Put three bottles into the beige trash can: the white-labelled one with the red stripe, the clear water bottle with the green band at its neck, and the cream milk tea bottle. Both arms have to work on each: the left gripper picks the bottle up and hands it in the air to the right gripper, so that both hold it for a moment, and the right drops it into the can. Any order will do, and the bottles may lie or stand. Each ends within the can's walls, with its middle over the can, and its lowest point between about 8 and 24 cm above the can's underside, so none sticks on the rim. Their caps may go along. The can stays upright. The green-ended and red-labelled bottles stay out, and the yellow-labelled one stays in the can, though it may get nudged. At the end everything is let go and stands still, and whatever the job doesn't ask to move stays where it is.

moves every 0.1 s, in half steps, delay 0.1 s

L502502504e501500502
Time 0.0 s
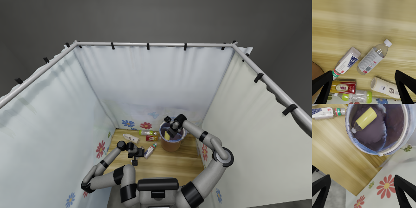C546 R533717380497596528573483567089e580656308 L456778352503600499400503496089e397721291

R504502500 L503506514503498496500e503500505
R504502500 L505512533505494493500e505504511
L507518547506492490500e510504520
L515526555507492488500e513506527
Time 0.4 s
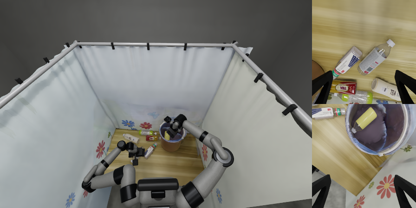C546 R533717380497596528573483567089e580656308 L457781355507600499400507493089e398721292

L519532562509494487500e516504532
L524540564512496488500e519502540
L528546562513502489500e525500546
L530552557512508492500e527496551
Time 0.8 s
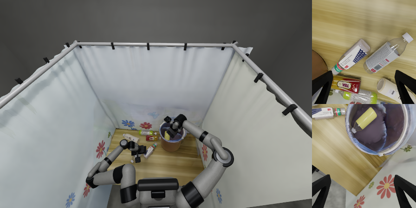C546 R533717380497596528573483567089e580656308 L461791364516599504402516490089e401723299

L528558549510514497500e532490556
L525558539510520502500e535484559
L517556530512526506500e537478558
L503554525511532508500e538472555
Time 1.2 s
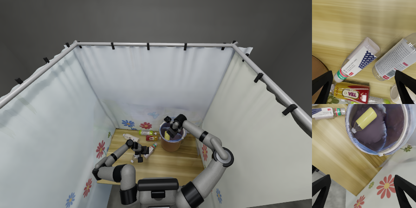C546 R533717380497596528573483567089e580656308 L466806370518598506402518502089e408721309

L487550520509536514500e541468553
L471542518509540518500e542464551
L458530518508542521500e540462545
L441518524507540523500e539460539
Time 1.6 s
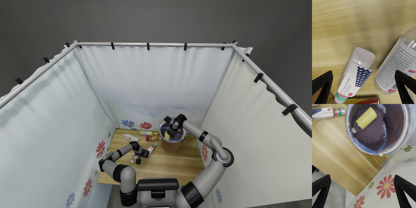C546 R533717380497596528573483567089e580656308 L462820369509599505404507528089e416716319

L433504528505536524500e534460533
L434494530504532522500e531464527
L443488530503528521500e526470521
L455486526503520516500e520476515
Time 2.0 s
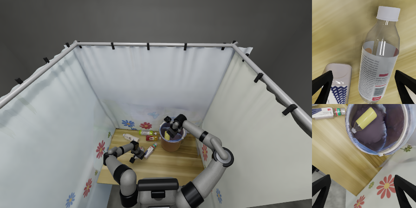C546 R533717380497596528573483567089e580656308 L448823372494600506414492551089e422710325

L474486519502512508500e512484510
L488490512502506504500e504492505
L497492508
L498494505
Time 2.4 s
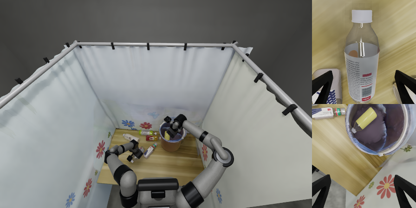C546 R533717380497596528573483567089e580656308 L444822374489599507419487557089e424707327

L498494505
L498494505
L498494505
L498496505
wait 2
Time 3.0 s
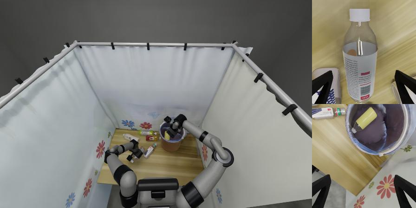C546 R533717380497596528573483567089e580656308 L443821375489599508419486557089e424707327

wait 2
L500512500
L500524500
L501532497
L504538489
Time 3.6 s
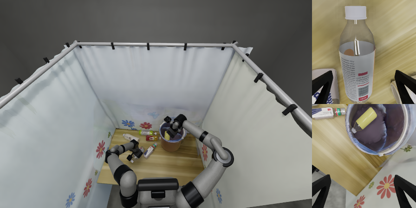C546 R533717380497596528573483567089e580656308 L443823376488599509420485558089e425708327

L505536493
L505524496
L504522498
L502528499
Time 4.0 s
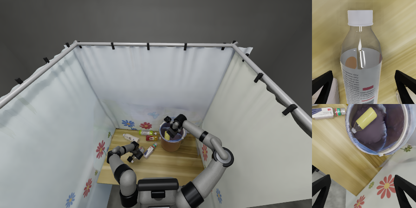C546 R533717380497596528573483567089e580656308 L443828375488599508420485558089e427713328

L501534497
L505534493
L505530497498500496493
L504530498498500496493
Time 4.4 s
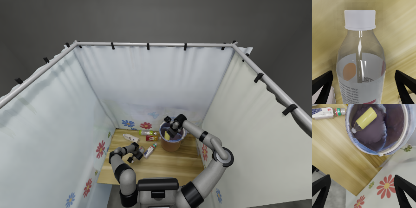C546 R533717380497596528573483567089e580656308 L442834375488599509420485558088e429716328

L503520496499498498460
L505510496499498498460
L504504498499498498460
L504502498499498498460
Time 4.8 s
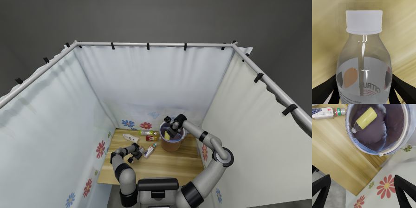C546 R533717380497596528573483567089e580656308 L442836375489599508420486558059e430719328

L504502498499498498460
L501504497500498500460
L502480499
L504454500
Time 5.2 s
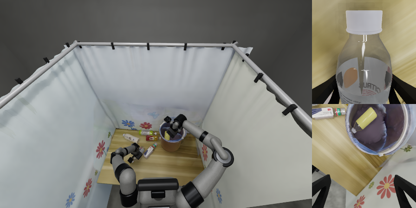C546 R533717380497596528573483567089e580656308 L443836375489599508420486558059e430718328

L514420511507504497490
L513398523515506495490
L519394526522510491490
L526398530531512490490
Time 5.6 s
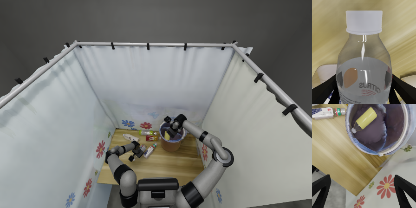C546 R533717380497596528573483567089e580656308 L449821377495599514421487560059e424708326

L533400526531512487490
L535402525531512487490
L535402530532514489490
L535402530532514489490
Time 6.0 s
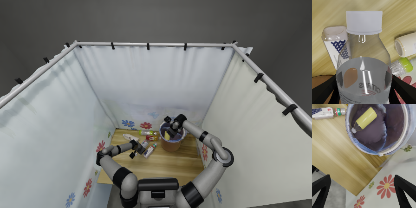C546 R533717380497596528573483567089e580656308 L458802382507594534425482564059e417695320

L536402529531514487490
L535402527533514486490
L534410524531514487490
L531420518531514487490
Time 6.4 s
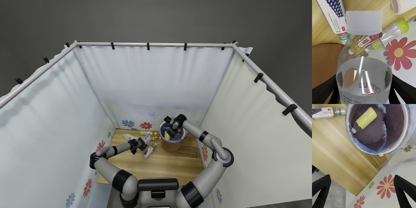C546 R533717380497596528573483567089e580656308 L467783388521582553430475567059e413686313

L525436515531514485490
L520448510531514485490
L512460507523510489490e499480485
L515466504516508492490e508478494
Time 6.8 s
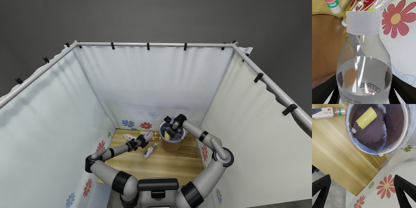C546 R533717380497596528573483567089e580656308 L472770391535566567433467567059e411683308

L506476508510504497490
L503480512506502499490
L500496504
L499496503
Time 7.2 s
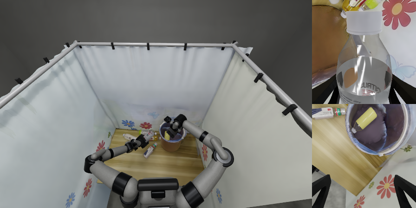C546 R533717380497596528573483567089e580656308 L474767391538562569434466567059e411680307

L499496503
L499496503
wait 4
R495502504e499500503
R487506515502500508500e497504508
R475510532505498515500e497506512
R462516550508496521500e494510521
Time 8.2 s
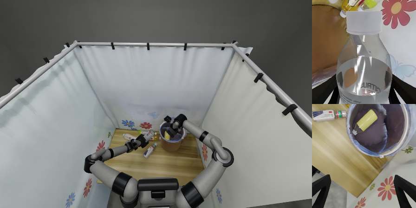C546 R532717382494596529573485566089e580656308 L474767392538561569434466567059e411680307

R450520562508492525500e490514529
R440522569509488531500e488518535
R433522573511482532500e489522537
R429520574511476532500e487524537
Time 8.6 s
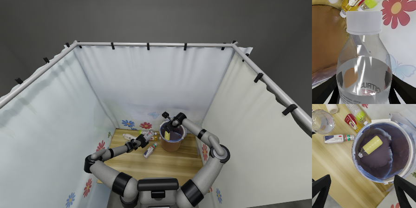C546 R522720395472590534571495570089e579659313 L474767392538561569434466567059e411680307

R424518568511470532500e484528541
R423518557513464531500e483530539
R423520544511456528500e483532539
R429524528510450522500e482534540
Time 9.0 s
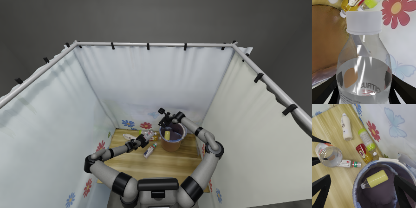C546 R507721408445577532553502585089e576664321 L474767392538561569434466567059e411680307

R433528513509446518500e481536538
R441534493509444514500e482536536
R454540478506442508500e482536531
R466548467503442501500e481534529
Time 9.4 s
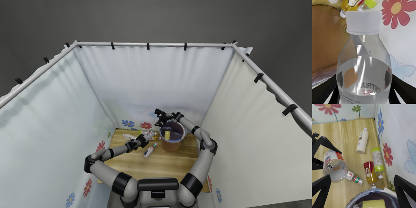C546 R495726410427567512516500599089e572671328 L474767392538561569434466567059e411680307

R479552461501446497500e482534527
R486550458500450496500e484530521
R493546459500456496500e485526519
R499540465499464494500e487520515
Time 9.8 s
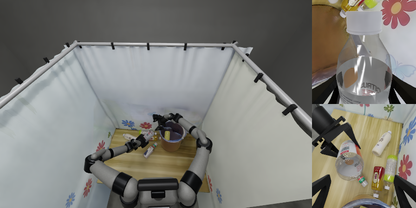C546 R492735402429568485478499598089e569677332 L474767392538561569434466567059e411680307

R502534472499472494500e490516512
R501520484498484496500e495510507
R499508494500494500500e497504504
R497504499
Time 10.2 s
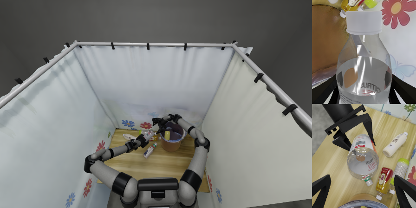C546 R492740398434570474463500593089e568679334 L474767392538561569434466567059e411680307

R497502499
hold
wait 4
R490510498
R482516495
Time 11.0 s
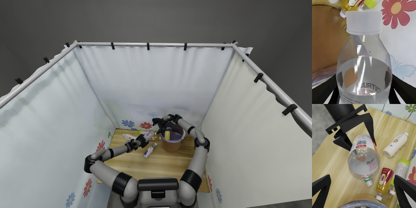C546 R492741397434570473462500593089e568680334 L474767392538561569434466567059e411680307

R479520493
R483522493
R484520494 Le514484506
R489514496 Le517482507
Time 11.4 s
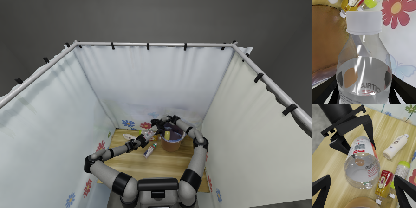C546 R489743397434570473462499593089e566681335 L473767392538561569434466567059e411680307

R491512495 L503496501
R492514497 L504496503
R491516495
R491516495
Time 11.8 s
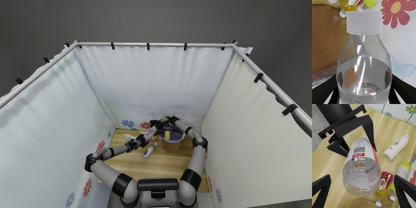C546 R487745396434570473462499592089e566682336 L474766392538561569435465567059e413678308

R493514495 Le514484506
R494514496 Le516484506
R494512496 L499498503
R495512498 L500496504
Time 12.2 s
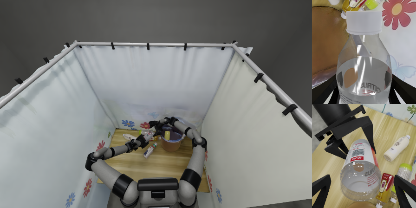C546 R485747395434570473462499592089e565683336 L474767391538562569435466567059e415677309

R495510498
R494512496
R494512496
R496512495 Le513488505
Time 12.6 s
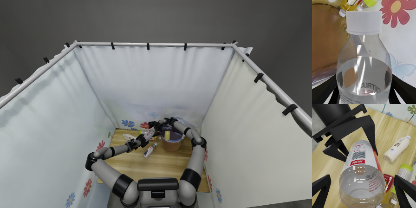C546 R484749395434570473462499592089e564683337 L474766392539561569434465567059e415676309

R496510497499500498491 Le513486505
R495510498499500498491 L501496502
R495512498 L504494503
R495512498
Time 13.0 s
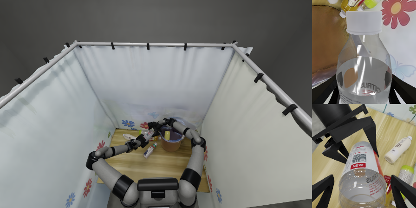C546 R482750394434570473461499592080e564684337 L473767392538561569435465567059e416675310

R497510499
R500506500499502498460
R503504501499502498460
R503504501499502498460
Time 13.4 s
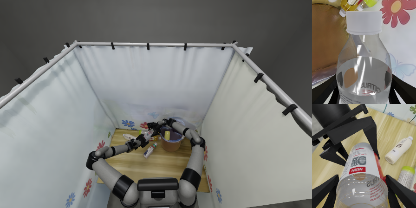C546 R481751393434570473461500592062e563684337 L474766392539561569435465567059e416675310

R504504503501502497460
R504504503502502499460
R504502503500502500460
hold
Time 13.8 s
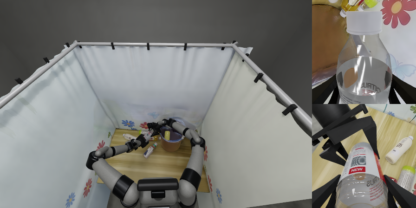C546 R481751393434570473462500592058e563684337 L474767392539561569434466567059e417675310

hold
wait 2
L498500501500500500532
L498500501500500500532
L500500500500500500528
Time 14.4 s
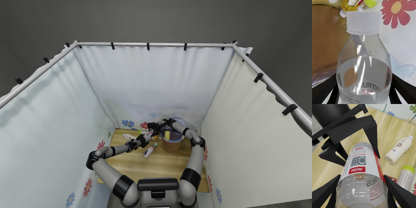C546 R481751393434570473462500593058e563684337 L474767392538561569434465567072e417675310

L502500499500500500509
hold
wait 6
R528470511
R555440522
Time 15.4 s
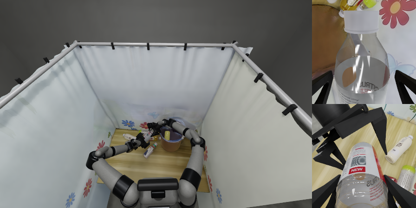C546 R482751393435570472462501592058e564684337 L473766392538561569434465567089e417675310

R576424538
R579424544
R571448537
R563464534
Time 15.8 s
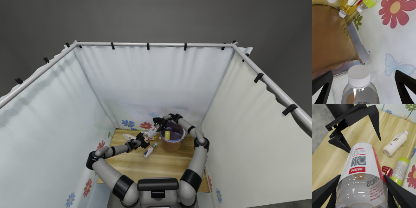C546 R496739400435571473462501592058e567680335 L473766392538561569434465567089e417675310

R554472529
R555480531
R561492535
R557498535
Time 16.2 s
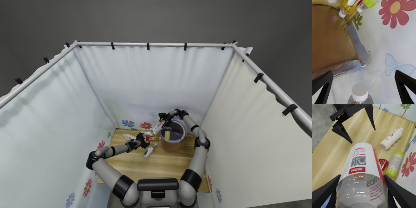C546 R508733407434571474463500593058e567680335 L473766392538561569434465567089e417675310

R551502533502498490490
R550502534506496484490
R540498532506498486490
R543500533509498478490
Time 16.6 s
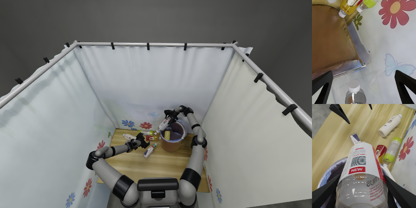C546 R521733415440576476463500593058e563682338 L473766392538561569434465567089e417675310

R550504534511496468490
R545506534512496465490
R540508532512498465490
R535524527512498465490
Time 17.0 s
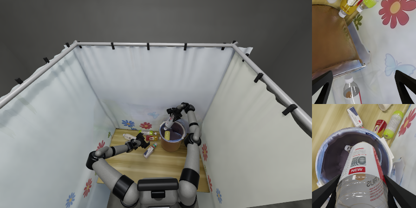C546 R533734423459590483463500593058e555681341 L473766392538561569434465567089e417675310

R537538526512498465490
R534556524513500467490
R523562520513500467490
R512566510510498471490
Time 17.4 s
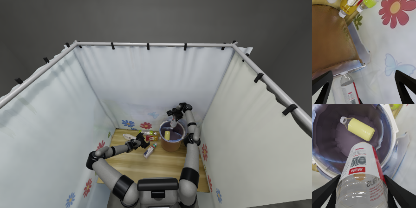C546 R541743428484598491462502593058e554683342 L473766392538561569434465567089e417675310

R499566507511498477490
R496550506510500484490
R494548505505500493490e484514503
R494556505e482524509
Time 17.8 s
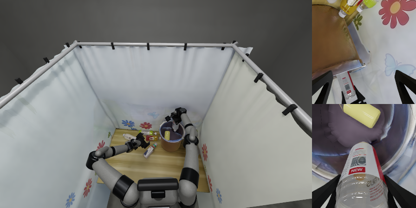C546 R543756429500600497462503593058e553686342 L473766392538561569434465567089e417675310

R494556501
R494540496498498501533
R496516500501500502533
R495502504501500502529
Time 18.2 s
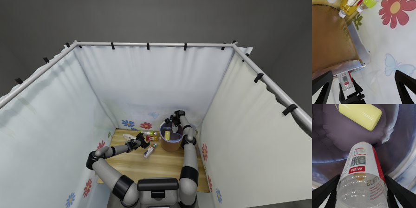C546 R542765429500600497462503593071e551689343 L473766392538561569434465567089e417675310

R496502502501500502509
R496466500
R496430497
R498390505
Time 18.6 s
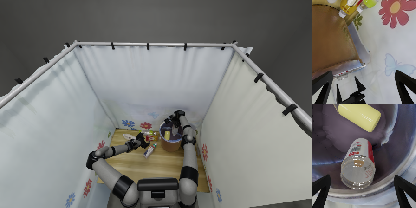C546 R541763428499600497462503592089e550688343 L473766392538561569434465567089e417675310

R503376507
R504428503
R503474501
hold
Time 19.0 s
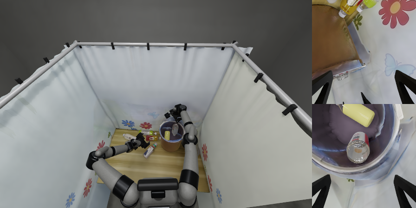C546 R541745430500600499462501593089e550680341 L473766392538561569434465567089e417675310

R503504496
R501504497
hold
hold
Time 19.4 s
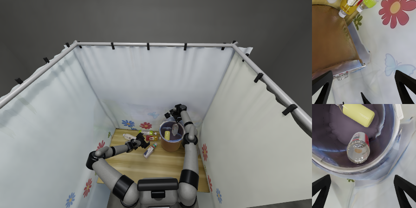C546 R541745430499600499462501593089e550680341 L473766392538561569434465567089e417675310

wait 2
L496516502494498501500e502508508
L486560509483494506500e508530530
L480614514469492510500e515560555
L482664500454488511500e525590570
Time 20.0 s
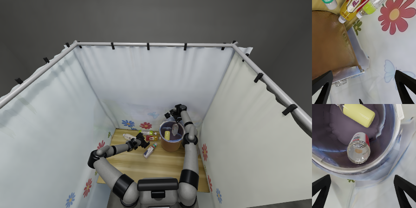C546 R541745429499600498462501593089e551680341 L471773394534567567433467567089e418679313

L496688478446486508500e532612571
L512688456442484504500e539622561
L526670439444484498500e542616546
L530634434452486497500e536596529
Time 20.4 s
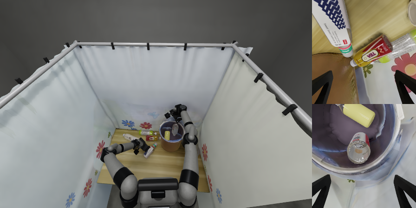C546 R541745429499600498462501593089e551680341 L469807391522588542427487567089e424698325

L525584450470490497500e525562515
L515536477488496497500e512528506
L502508495
L496502500
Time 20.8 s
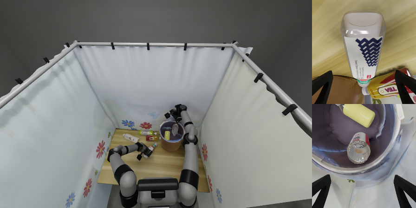C546 R541745429499600498462501593089e551680341 L473822383522594527423500564089e428709329

L496502500
hold
L496500500
hold
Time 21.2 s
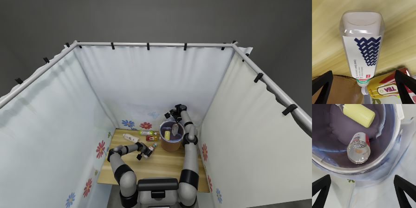C546 R541745429499600498462501593089e551680341 L473822383522594527423500564089e429709329

hold
L503512501
L504524503
L509532500497502499500
L514534497
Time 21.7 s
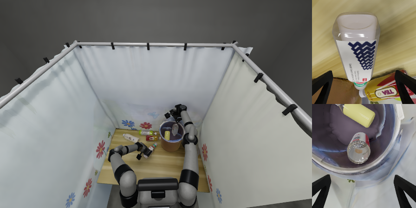C546 R541745429499600498462501593089e551680341 L472824384521594526423500563089e430711329

L513530500
L510522497
L510524497
L508526503
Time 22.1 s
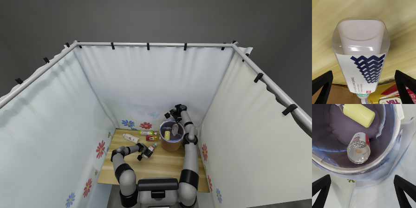C546 R541745429499600498462501593089e551680341 L473829384522594525423500564089e432716330

L510530502
L513532500
L513530500501502497493
L512528501501502497493
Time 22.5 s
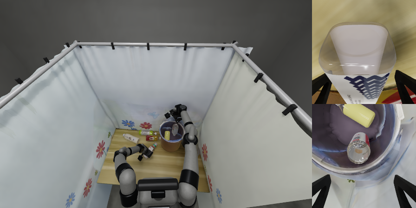C546 R541745429499600498462501593089e551680341 L474835385522594526423500564088e435720331

L508518498499502498460
L508506498500500500460
L507500501500500500460
L504500500502500499460
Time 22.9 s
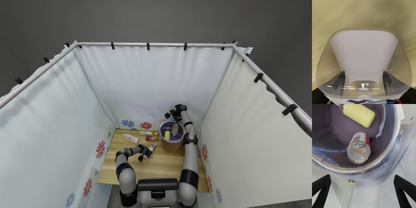C546 R541745429499600498462501593089e551680341 L475838385522594525424501565054e437723331

L505500502502500499460
L503500501500500500460
L502478499
L500456500
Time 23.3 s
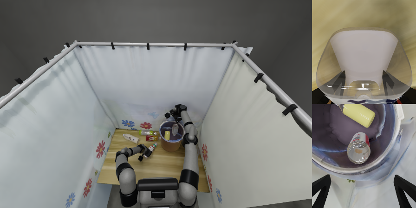C546 R541745429499600498462501593089e551680341 L475837385523594525424501565053e437722331

L492424506507504497490
L474408510513504496490
L465400510521508488490
L463398511526510485490
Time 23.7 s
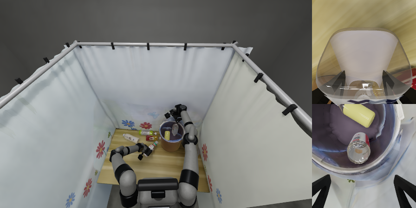C546 R541745429499600498462501593089e551680341 L476823385529591529426502567053e429712329

L461398508525512483490
L465398506525512483490
L467398505527514482490
L468400502527514482490
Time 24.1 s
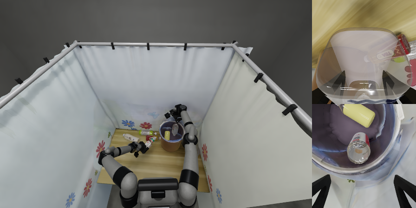C546 R541745429499600498462501593089e551680341 L471802387543580542432498573053e418699321

L472404502527512482490
L480404505526512481490
L495416507524514482490e490464476
L504426509525514483490e500472487
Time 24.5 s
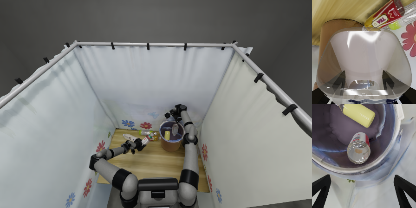C546 R541745429499600498462501593089e551680341 L468783388558563552438492578053e412691313

L514438511527514482490
L520446513526514481490
L514464511520512486490
L513478505513508489490e513498514
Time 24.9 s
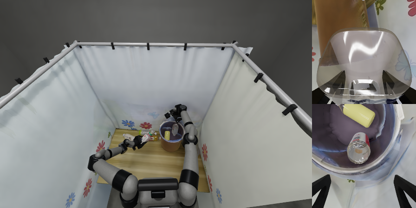C546 R541745429499600498462501593089e551680341 L472770390570545555445485582053e412688312

L509490500506504495490e515492513
L507494501
L503490507
L498494505
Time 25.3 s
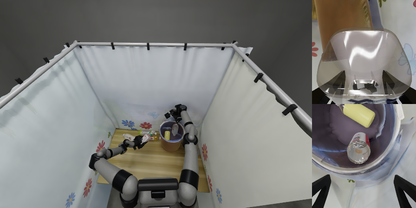C546 R541745429499600498462501593089e551680341 L473769390573541555447484583053e413688313

L497496504
L499496503
hold
hold
hold
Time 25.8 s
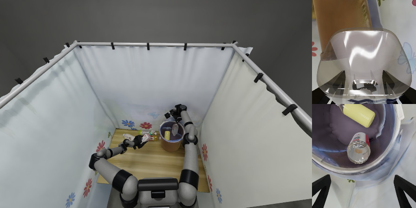C546 R541745429499600498462501593089e551680341 L473769390573540555447483583053e413688313

hold
R494498501e500500500
R478498500502498508500e506500499
R455496495502496517500e513500496
R440494491501496524500e520500495
R426490485500496531500e526500494
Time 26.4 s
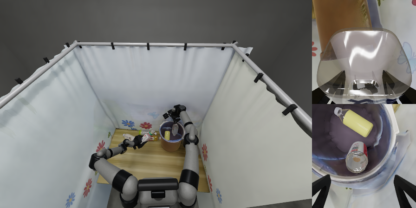C546 R534745428491600497459499591089e552680340 L473768390573540555447483583053e413688313

R414490475497498535500e531498491
R412492460492500537500e534498488
R411492450488500539500e534498488
R418492440485500538500e535498485
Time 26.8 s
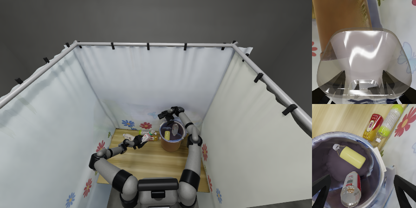C546 R515743420466594491457493590089e558680338 L473768390573540555447483583053e413688313

R424488435483502537500e535498485
R435488434480504532500e532498484
R448488439478506528500e529498486
R459490447480506523500e523498489
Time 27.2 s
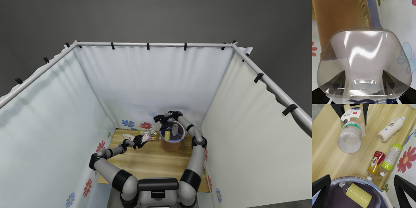C546 R498741405443579478458495591089e564680336 L473768390573540555447483583053e413688313

R472494460485506516500e517498489
R485494478491506509500e512498492
R497498495e505498497
R503498505
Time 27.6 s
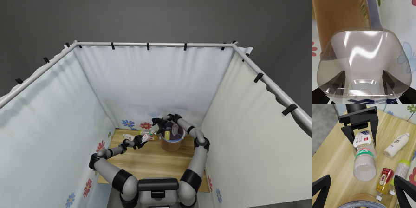C546 R492740397435571472461500592089e567680334 L473768390573540555447483583053e413688313

R503498507
R503498505
R502498504
R503498505
R503500505
hold
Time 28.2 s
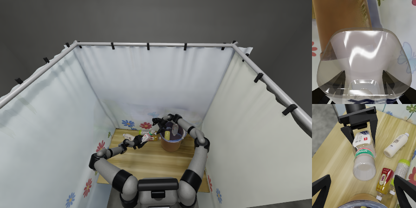C546 R493740397435571472461500592089e568680334 L473768390573540555447483583053e413688313

hold
R490508498
R483518497
R481522494
R478524491
R480524492 Le517488512
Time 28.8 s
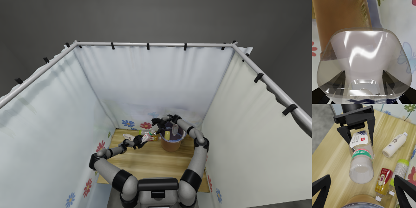C546 R491742398434571474463500593089e567680335 L473768390573540555447483583053e413688313

R486518494 Le518486514
R488518493 L504498503
R488516493 L504496503
R485518492 L498504496
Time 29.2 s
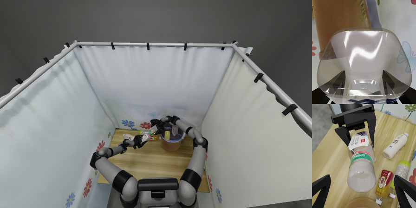C546 R488745397434570474463500593089e566682336 L473768391573539556446483583053e415687314

R485516492 L498506496
R488516493 L499504498
R489514492 Le511492508
R489514492 Le511492508
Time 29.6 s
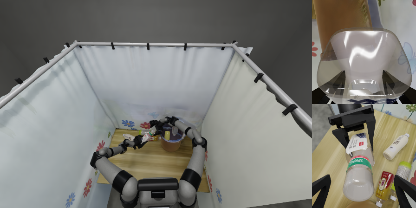C546 R486747396434570474463500593089e565683336 L473769390573540555447483583053e416686315

R490512494
R490512494 L501496502
R490512494
R490512494
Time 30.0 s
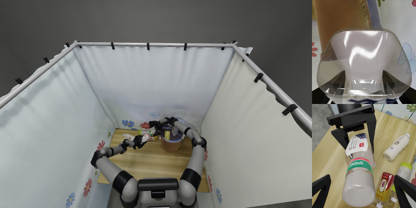C546 R485748396434570474463500593089e565683337 L473769390573540555447483583053e417686315

R490512494
R492510493
R492510493502498499475 L497502499
R493510495502498499475
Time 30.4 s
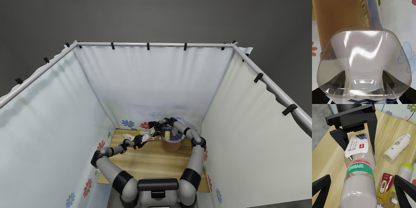C546 R484750395434570474463500593083e564684337 L473768391573540555447483583053e417685315

R492512493500498500487
R490512494
R490512494
R493508495500498500460
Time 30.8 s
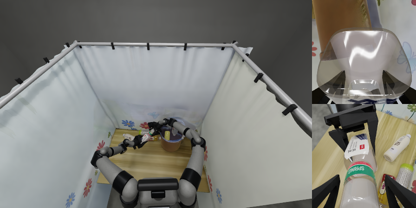C546 R482751395434570474463500593063e564684337 L473768391573540555446483583053e417685315

R498506496502498499460
R499504498502498499460
R499504498500498500460
R499504498499498498460
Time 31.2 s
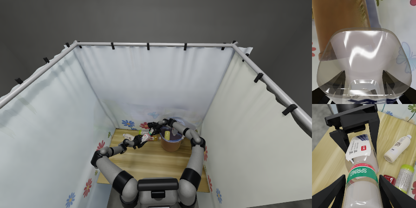C546 R482751394434570474463500593047e564685337 L472768391573540556446483582053e417685315

R499504498499498498460
hold
hold
hold
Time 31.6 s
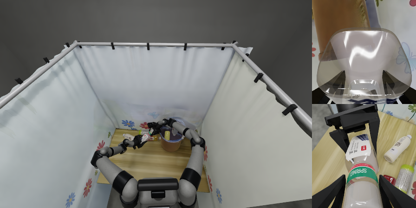C546 R482752394434570474463499593047e564685337 L472768391572540556446483582053e417685315

hold
L502500499500502500538
L502500499500502500538
L502500499500500500533
L498502501500498500513
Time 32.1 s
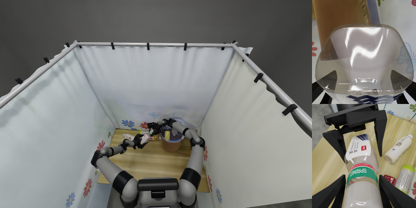C546 R481752394435571473462500592047e563685338 L473768391573540555447483583083e417685315

hold
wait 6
R527472509
R554444520
R576428532
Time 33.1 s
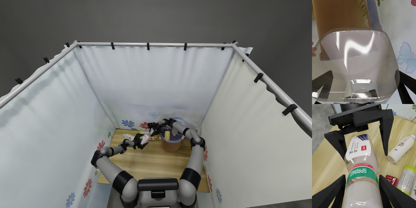C546 R484750394435570471461502592047e564684337 L472768391573540555446483583089e417685315

R582428536505504502490
R576450523
R571464519
R558470514
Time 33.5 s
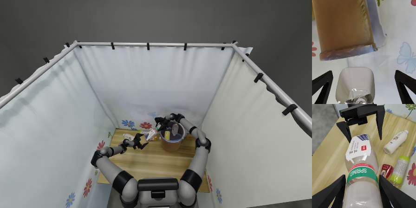C546 R499739399435571473462500592047e570680333 L472768391573540555446483583089e417685315

R560474513
R566478512
R566484512
R570490511506500488490
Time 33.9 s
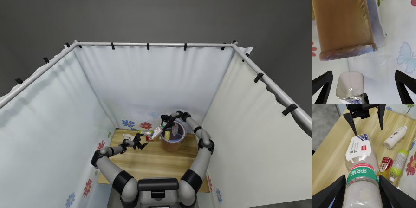C546 R512734402434571473462500592047e573678331 L472768391573540555446483583089e417685315

R572496507509500478490
R554494507511500481490
R551488509514500478490
R559496507514500469490
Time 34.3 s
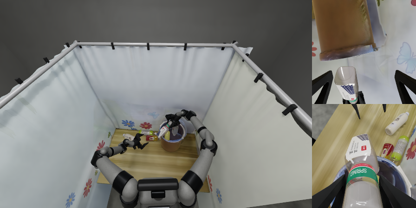C546 R524734403443579477462500593047e575675328 L472768391573540555446483583089e417685315

R562500510517502465490
R561502511517502467490
R551518509517502467490
R546528509517502467490
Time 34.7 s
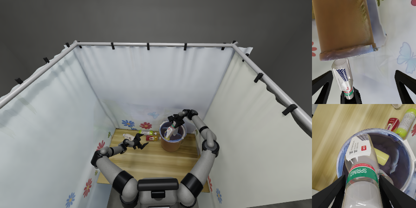C546 R536736404463592485462500593046e575670325 L472768391573540555446483583089e417685315

R535540508517500465490
R527546509517500465490
R512558507516500470490
R498564505516498472490
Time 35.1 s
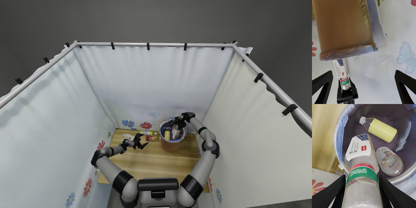C546 R545746405487599496464499593046e574668323 L472768391573540555446483583089e417685315

R493546503511498481490
R494546505505498493490
R495556509
R499558503
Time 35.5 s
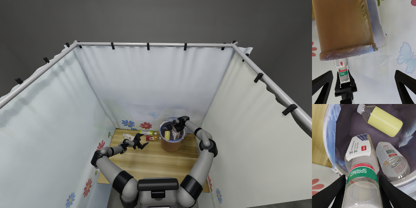C546 R544756406497600502463497593046e572669325 L472768391573540555446483583089e417685315

R499540498500500500540
R499516503502500499540
R499504507504500498540
R498502505502498499519
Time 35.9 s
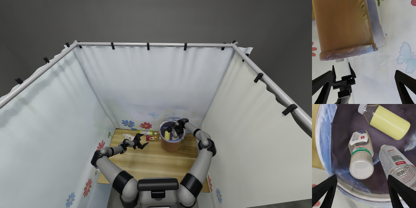C546 R545763405497600500463499593078e572672327 L472768391573540555446483583089e417685315

R498464505503498501505
R500428504
R498394505
R497380508
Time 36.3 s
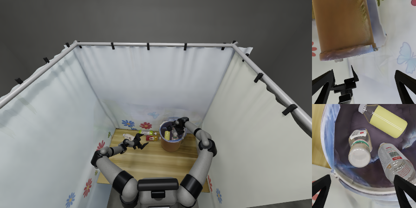C546 R545756405498600500463499593089e572670326 L473768391573540555446483583089e417685315

R499428503
R499476503
hold
R501506497
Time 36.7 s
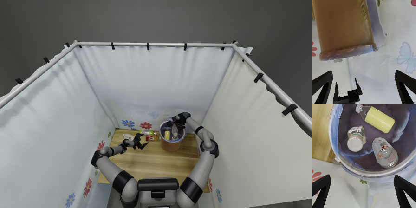C546 R544742407497600503463497593089e572664322 L473768391573540555446483583089e417685315

hold
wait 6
L503498505e501502502
L511498517500494496500e501508506
L522496536502484490500e501520511
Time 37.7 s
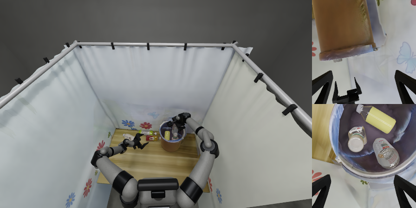C546 R545743406497600502462497593089e572664322 L473768392573539556446483582089e417686316

L531500550501476484500e501532515
L540500559498470479500e503542521
L539500570497462475500e503550521
L533504577493456472500e506560522
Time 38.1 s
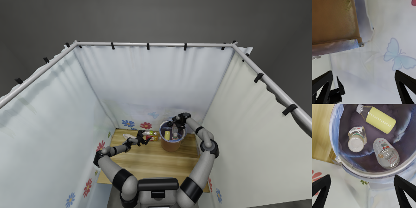C546 R544743406497600502462497593089e572664322 L478765404565530570429488570089e417692318

L522510578490452469500e505568520
L508518576485448469500e506574517
L495528571480442468500e508580512
L480540565475440468500e511584508
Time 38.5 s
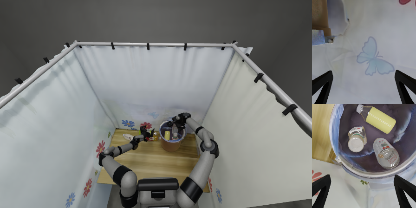C546 R544743406497600502462497593089e572664322 L481765422540523589408509539089e418705322

L467556551470440466500e512588501
L451570537466438466500e511588495
L441584520460440468500e512588488
L434594501457442470500e514586482
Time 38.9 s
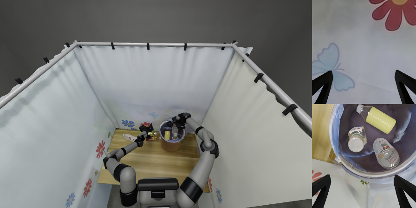C546 R544743406497600502462497593089e572664322 L471773434505536593406534491089e420721322

L430602483455444471500e513582476
L431608467455448471500e515578471
L433610453456454473500e516574468
L438606441456458477500e514568464
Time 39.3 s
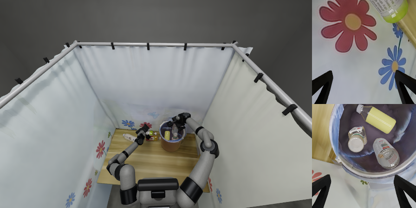C546 R544743406497600502462497593089e572664322 L455790432480563575427542445089e423737318

L445598433458464478500e514560464
L456586432463470478500e514552464
L462574436467474483500e513544467
L470562443473478486500e512534474
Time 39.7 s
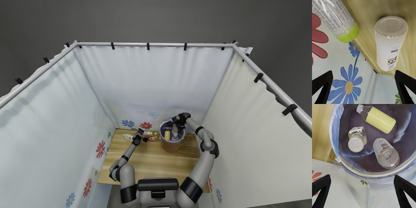C546 R544743406497600502462497593089e572664322 L442807420474583548450531419089e425748311

L485546456481486489500e507524479
L495528471489492492500e505514487
L501512488496498495500e504508494
L505504496
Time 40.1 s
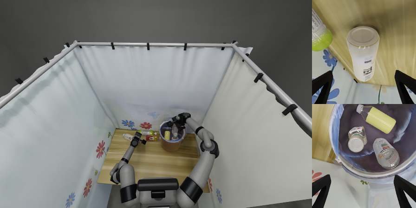C546 R544743406497600502462497593089e572664322 L438814413474590536460524412089e427752308

L504502498
L504504498
L501504497
L501504497
L499504498
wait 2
L496510506
L494518514
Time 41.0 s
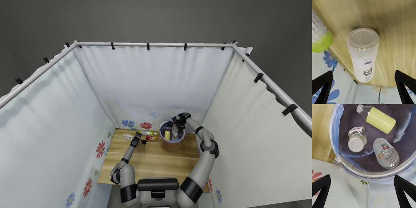C546 R544743406497600502462497593089e572664322 L439815412475590536460524412089e427752308

L492520520498500501500
L493512526
L492508529502500499500
L492514524
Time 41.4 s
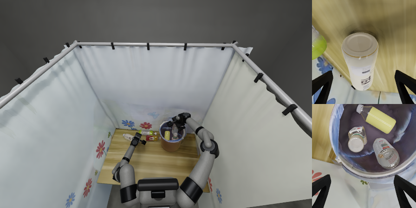C546 R544743406497600502462497593089e572664322 L437821414476591533461522411089e430752311

L491518522
L493516523500500500500
L496508520
L498506519
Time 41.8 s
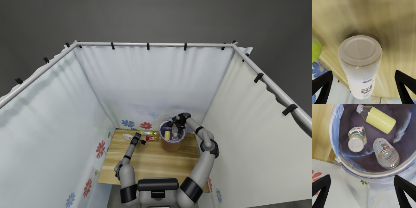C546 R544743406497600502462497593089e572664322 L436826416476592531461520410089e434751315

L497514517
L494522512500502500500
L494522512
L498506514
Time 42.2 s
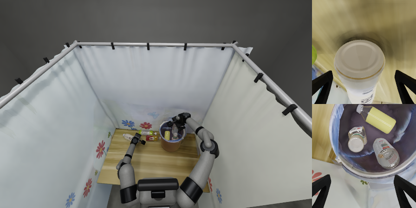C546 R544743406497600502462497593089e572664322 L435831418476592530461520410089e437750319

L501506515
L496514515
L497510512
L501506511502500499493
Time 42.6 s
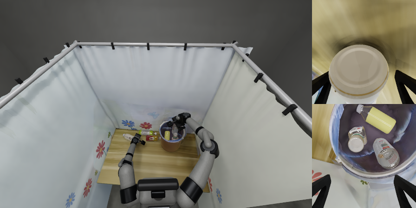C546 R544743406497600502462497593089e572664322 L434835418476592530461520410089e441748323

L500504513503500501493
L499500512503502501460
L503494510502502499460
L501490511503502501460
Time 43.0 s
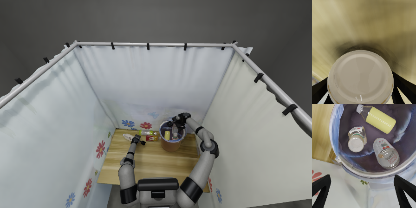C546 R544743406497600502462497593089e572664322 L434837419477592530461520410063e444746326

L497492508503500501460
L497492508503500501460
L497494508503500501460
L498478505
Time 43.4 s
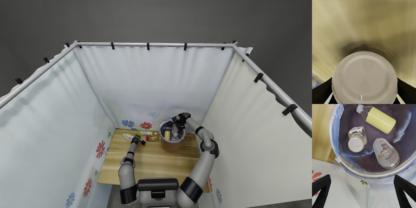C546 R544743406497600502462497593089e572664322 L434837420477592530461520410058e443746326

L499464503
L497456493
L491458482
L499458470500506504490
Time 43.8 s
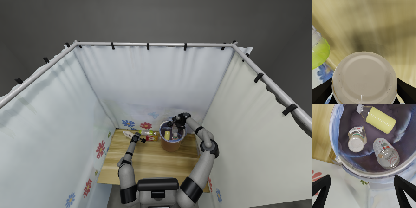C546 R544743406497600502462497593089e572664322 L436827422477592533461523411058e437747321

L504452467504514505490
L508452461510524506490
L507456454511530508490
L514464446511536508490
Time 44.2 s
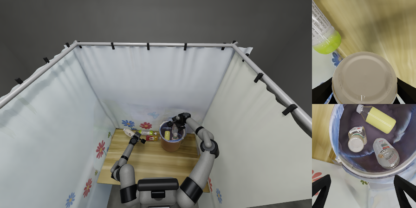C546 R544743406497600502462497593089e572664322 L438814418479588542449527418058e426749311

L519466444513536509490
L521466443515536508490
L524468444515536508490
L519468444513534509490
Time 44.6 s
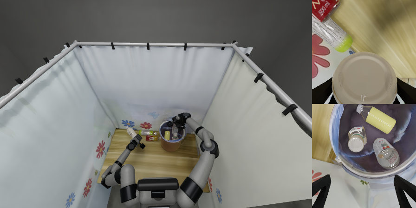C546 R544743406497600502462497593089e572664322 L444805408488582557429533438058e413745299

L522468445513536509490
L525466446515536508490
L524468444515536508490
L525466446515536508490
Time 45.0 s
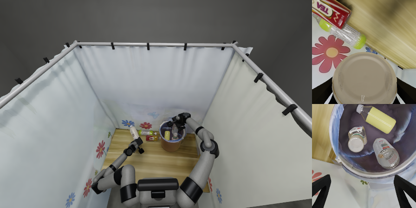C546 R544743406497600502462497593089e572664322 L450796399500573568414535462058e404736291

L523464447514536511490
L522460449516534510490
L521460452518534509490
L522462449515534508490
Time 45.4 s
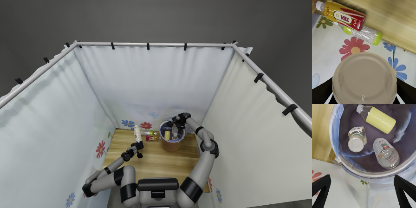C546 R544743406497600502462497593089e572664322 L456787389515565575406533490058e397723286

L524462448515536508490e484408499
L525458450516536510490e490406503
L523456451516536510490
L522448463520536508490
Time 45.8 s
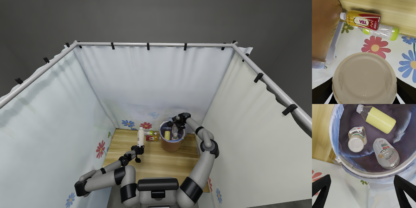C546 R544743406497600502462497593089e572664322 L461780378531558575405527518058e394708285

L522460458517536507490
L521464461517534507490
L521456470520534508490
L518462473520536508490
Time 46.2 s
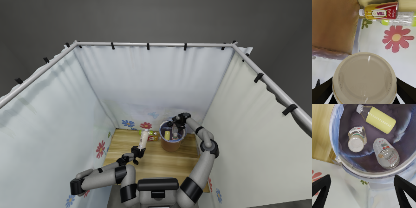C546 R544743406497600502462497593089e572664322 L466772370547550572412519544058e395695285

L515468477519536506490
L512476479517536507490
L510480480518534509490
L507484483514526506490
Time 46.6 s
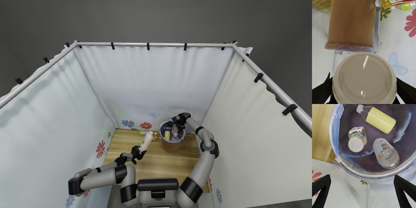C546 R544743406497600502462497593089e572664322 L470765365563544564427508567058e395690284

L506486484509520505490
L500494491505510502490
hold
hold
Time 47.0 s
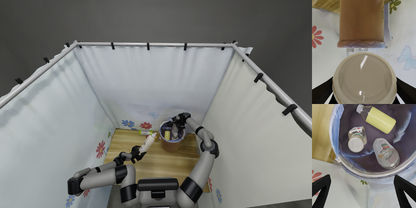C546 R544743406497600502462497593089e572664322 L472763363569542559435502576058e396688284

hold
hold
hold
hold
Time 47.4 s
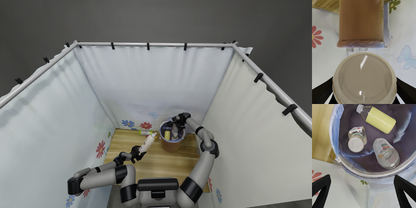C546 R544743406497600502462497593089e572665322 L471763363569541559435501576058e396688284

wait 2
R483502493497498504500e499502503
R438504477486494518500e497508508
R380502454474486537500e494516519
R342490435466478550500e492522524
R322472422463472556500e488528530
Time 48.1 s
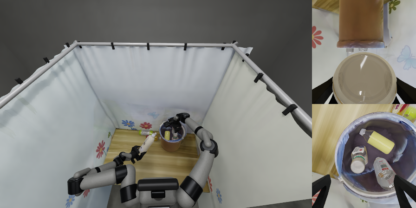C546 R530743400480597490458501591089e572666324 L471763363569542559435501576058e396688284

R331452417462468559500e488530530
R360442426466470554500e489530528
R396446442474476542500e493524521
R438464463485486525500e495516513
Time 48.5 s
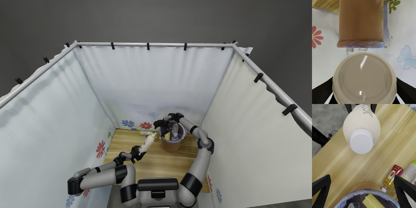C546 R498732385450577461439502580089e570671329 L471763363569541559435501576058e396688284

R474484484494494512500e498506505
R493496495
hold
hold
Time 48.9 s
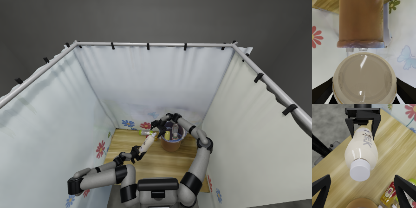C546 R492729381446571455436500577089e569673330 L471763363569541559435501576058e396688284

hold
R492506493
R487512486
R482516482
R482514486
R485512487
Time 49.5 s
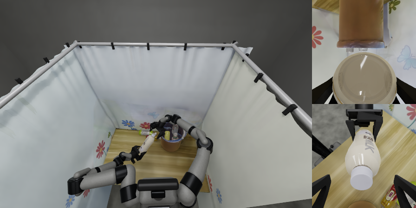C546 R490731378446571454435500576089e569673330 L471763363569541559435501576058e396688284

R489508492
R490510494
R489510496
R489514492
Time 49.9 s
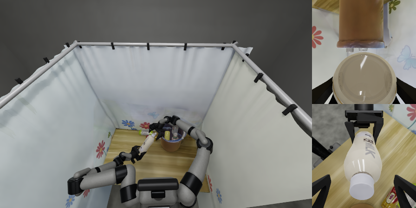C546 R488733377446570454435499576089e569673330 L471763363569541559435501576058e396688284

R489512492
R490512494
R490510494
R490512494
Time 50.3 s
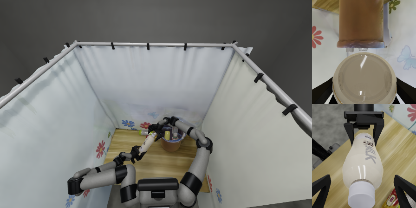C546 R487735375445570454435499576089e569674331 L471763363569541559435501576058e396688284

R494512496
R494512496
R494510496
R493510495
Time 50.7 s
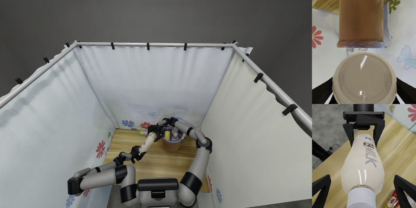C546 R485736374445570454435499576089e569674331 L471763363569542559435501576058e396688284

R493512495
R494512496499500498491
R494512496499500498491
R494510496501500497495
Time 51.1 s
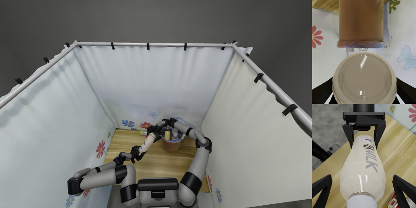C546 R484737373445570454435500576083e568674331 L471763363569541559435501576058e396688284

R496512497
R496508495
R496506497500500500460
R498504501500500500460
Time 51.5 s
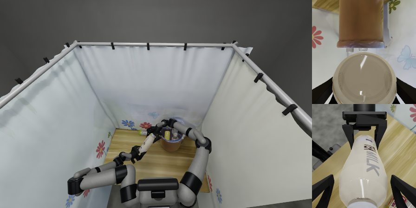C546 R484739373446570454435500576073e568675331 L471763363569542559435501576057e396688284

R498504501502500499460
R498502501501500497460
R498502501501500497460
R498502501502500499460
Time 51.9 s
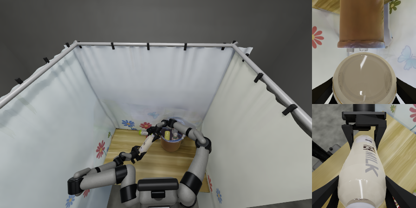C546 R483739373446570454435500576057e568675331 L471763362569542559435501576057e396688284

hold
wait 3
L503498501500502500534
L503498501500500500534
L500500500500500500529
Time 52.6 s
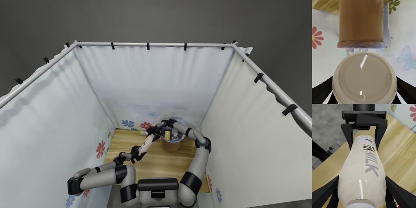C546 R483739373446571454435500576057e568675332 L471763363569542559435501576071e396688284

L499502498498500501509
hold
hold
hold
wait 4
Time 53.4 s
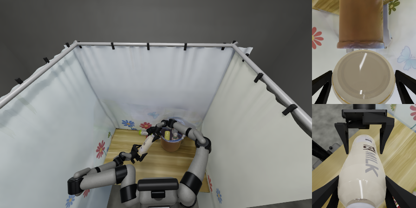C546 R483740373446571454435500576057e568675332 L471763363569542559435501576089e396688284

R525476524
R549452545
R557450561
R553470559
R541480547
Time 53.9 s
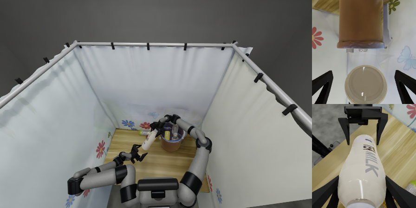C546 R492732381446571455435500576057e568674332 L471763363569542559435501576089e396688284

R541492547502500495490
R541496551507498488490
R535496550508498489490
R534498548514498482490
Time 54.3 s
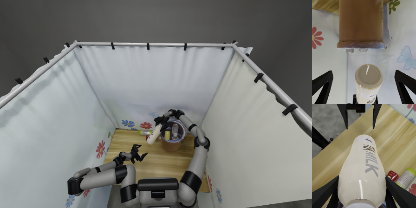C546 R501729392449575457436500577057e566676334 L471763363569542559435501576089e396688284

R539504552518498473490
R523500533514498482490
R516488532515496484490
R530496543519496475490e458482505
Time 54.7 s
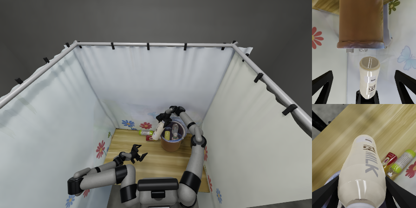C546 R508730401461585465436502577057e560675336 L471763363569542559435501576089e396688284

R537494553524498471490e449480505
R534492552525498470490
R532496553525498470490
R533498555525498470490
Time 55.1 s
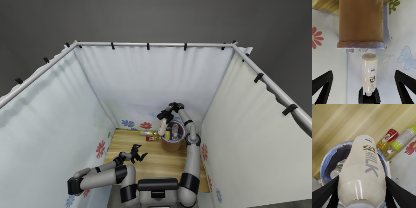C546 R516730412480596479435503576057e552672337 L471763363569542559435501576089e396688284

R533508555523498473490
R532520556522498476490
R519522540515498484490
R511546523505498491490
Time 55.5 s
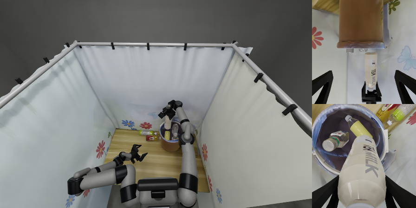C546 R524730423499600496436503577057e544673339 L471763363569542559435501576089e396688284

R510562522
R514570520
R511578508
R509580500
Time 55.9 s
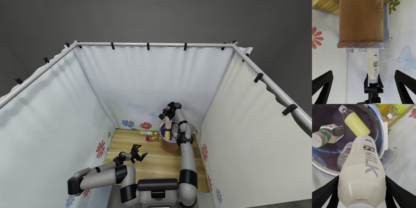C546 R525741428501600498434502575057e543680342 L471763363569542559435501576089e396688284

R506572499
R504572500
R504574500
R501564497e496528506
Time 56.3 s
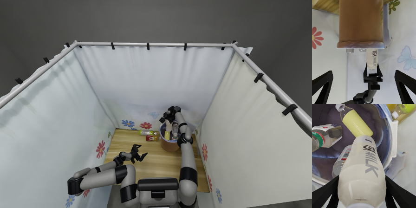C546 R527755428502600497435503576057e544686344 L471763363569542559435501576089e396688284

R499536498500500500534
R496516500502500499534
R496506502502500499530
R496502502501500502509
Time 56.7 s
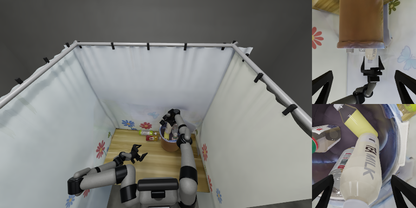C546 R527762428503600497435504576085e544689344 L471763363569542559435501576089e396688284

R498464501
R502430499
R502394504
R500384504
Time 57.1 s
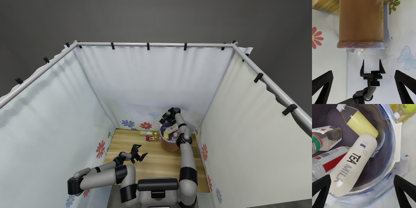C546 R527754428502600497435503576089e543686344 L471763363569542559435501576089e396688284

R501432502
R504478500
R505504497
R503506496
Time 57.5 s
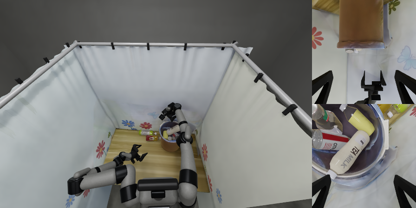C546 R526741428501600499435502576089e543680342 L471763363569542559435501576089e396688284

R504504498
R504502498
R504504498
hold
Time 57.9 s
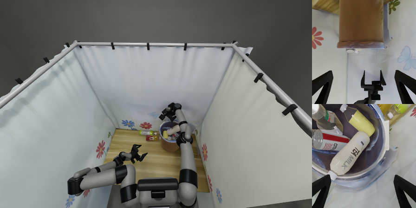C546 R526742428501600498435502576089e543680342 L471763363569542559435501576089e396688284

hold
hold
hold
hold
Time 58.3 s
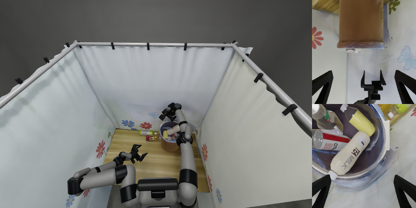C546 R526742428501600498435502576089e543680342 L471763363569542559435501576089e396688284

hold
hold
hold
hold
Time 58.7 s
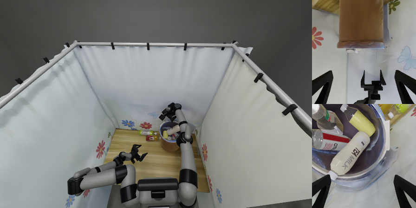C546 R526742428501600498435502576089e543680342 L471763363569542559435501576089e396688284

hold
hold
hold
hold
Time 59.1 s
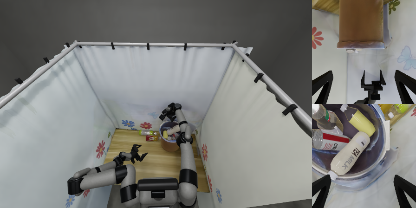C546 R526742428501600498435502576089e543680342 L471763363569542559435501576089e396688284

done
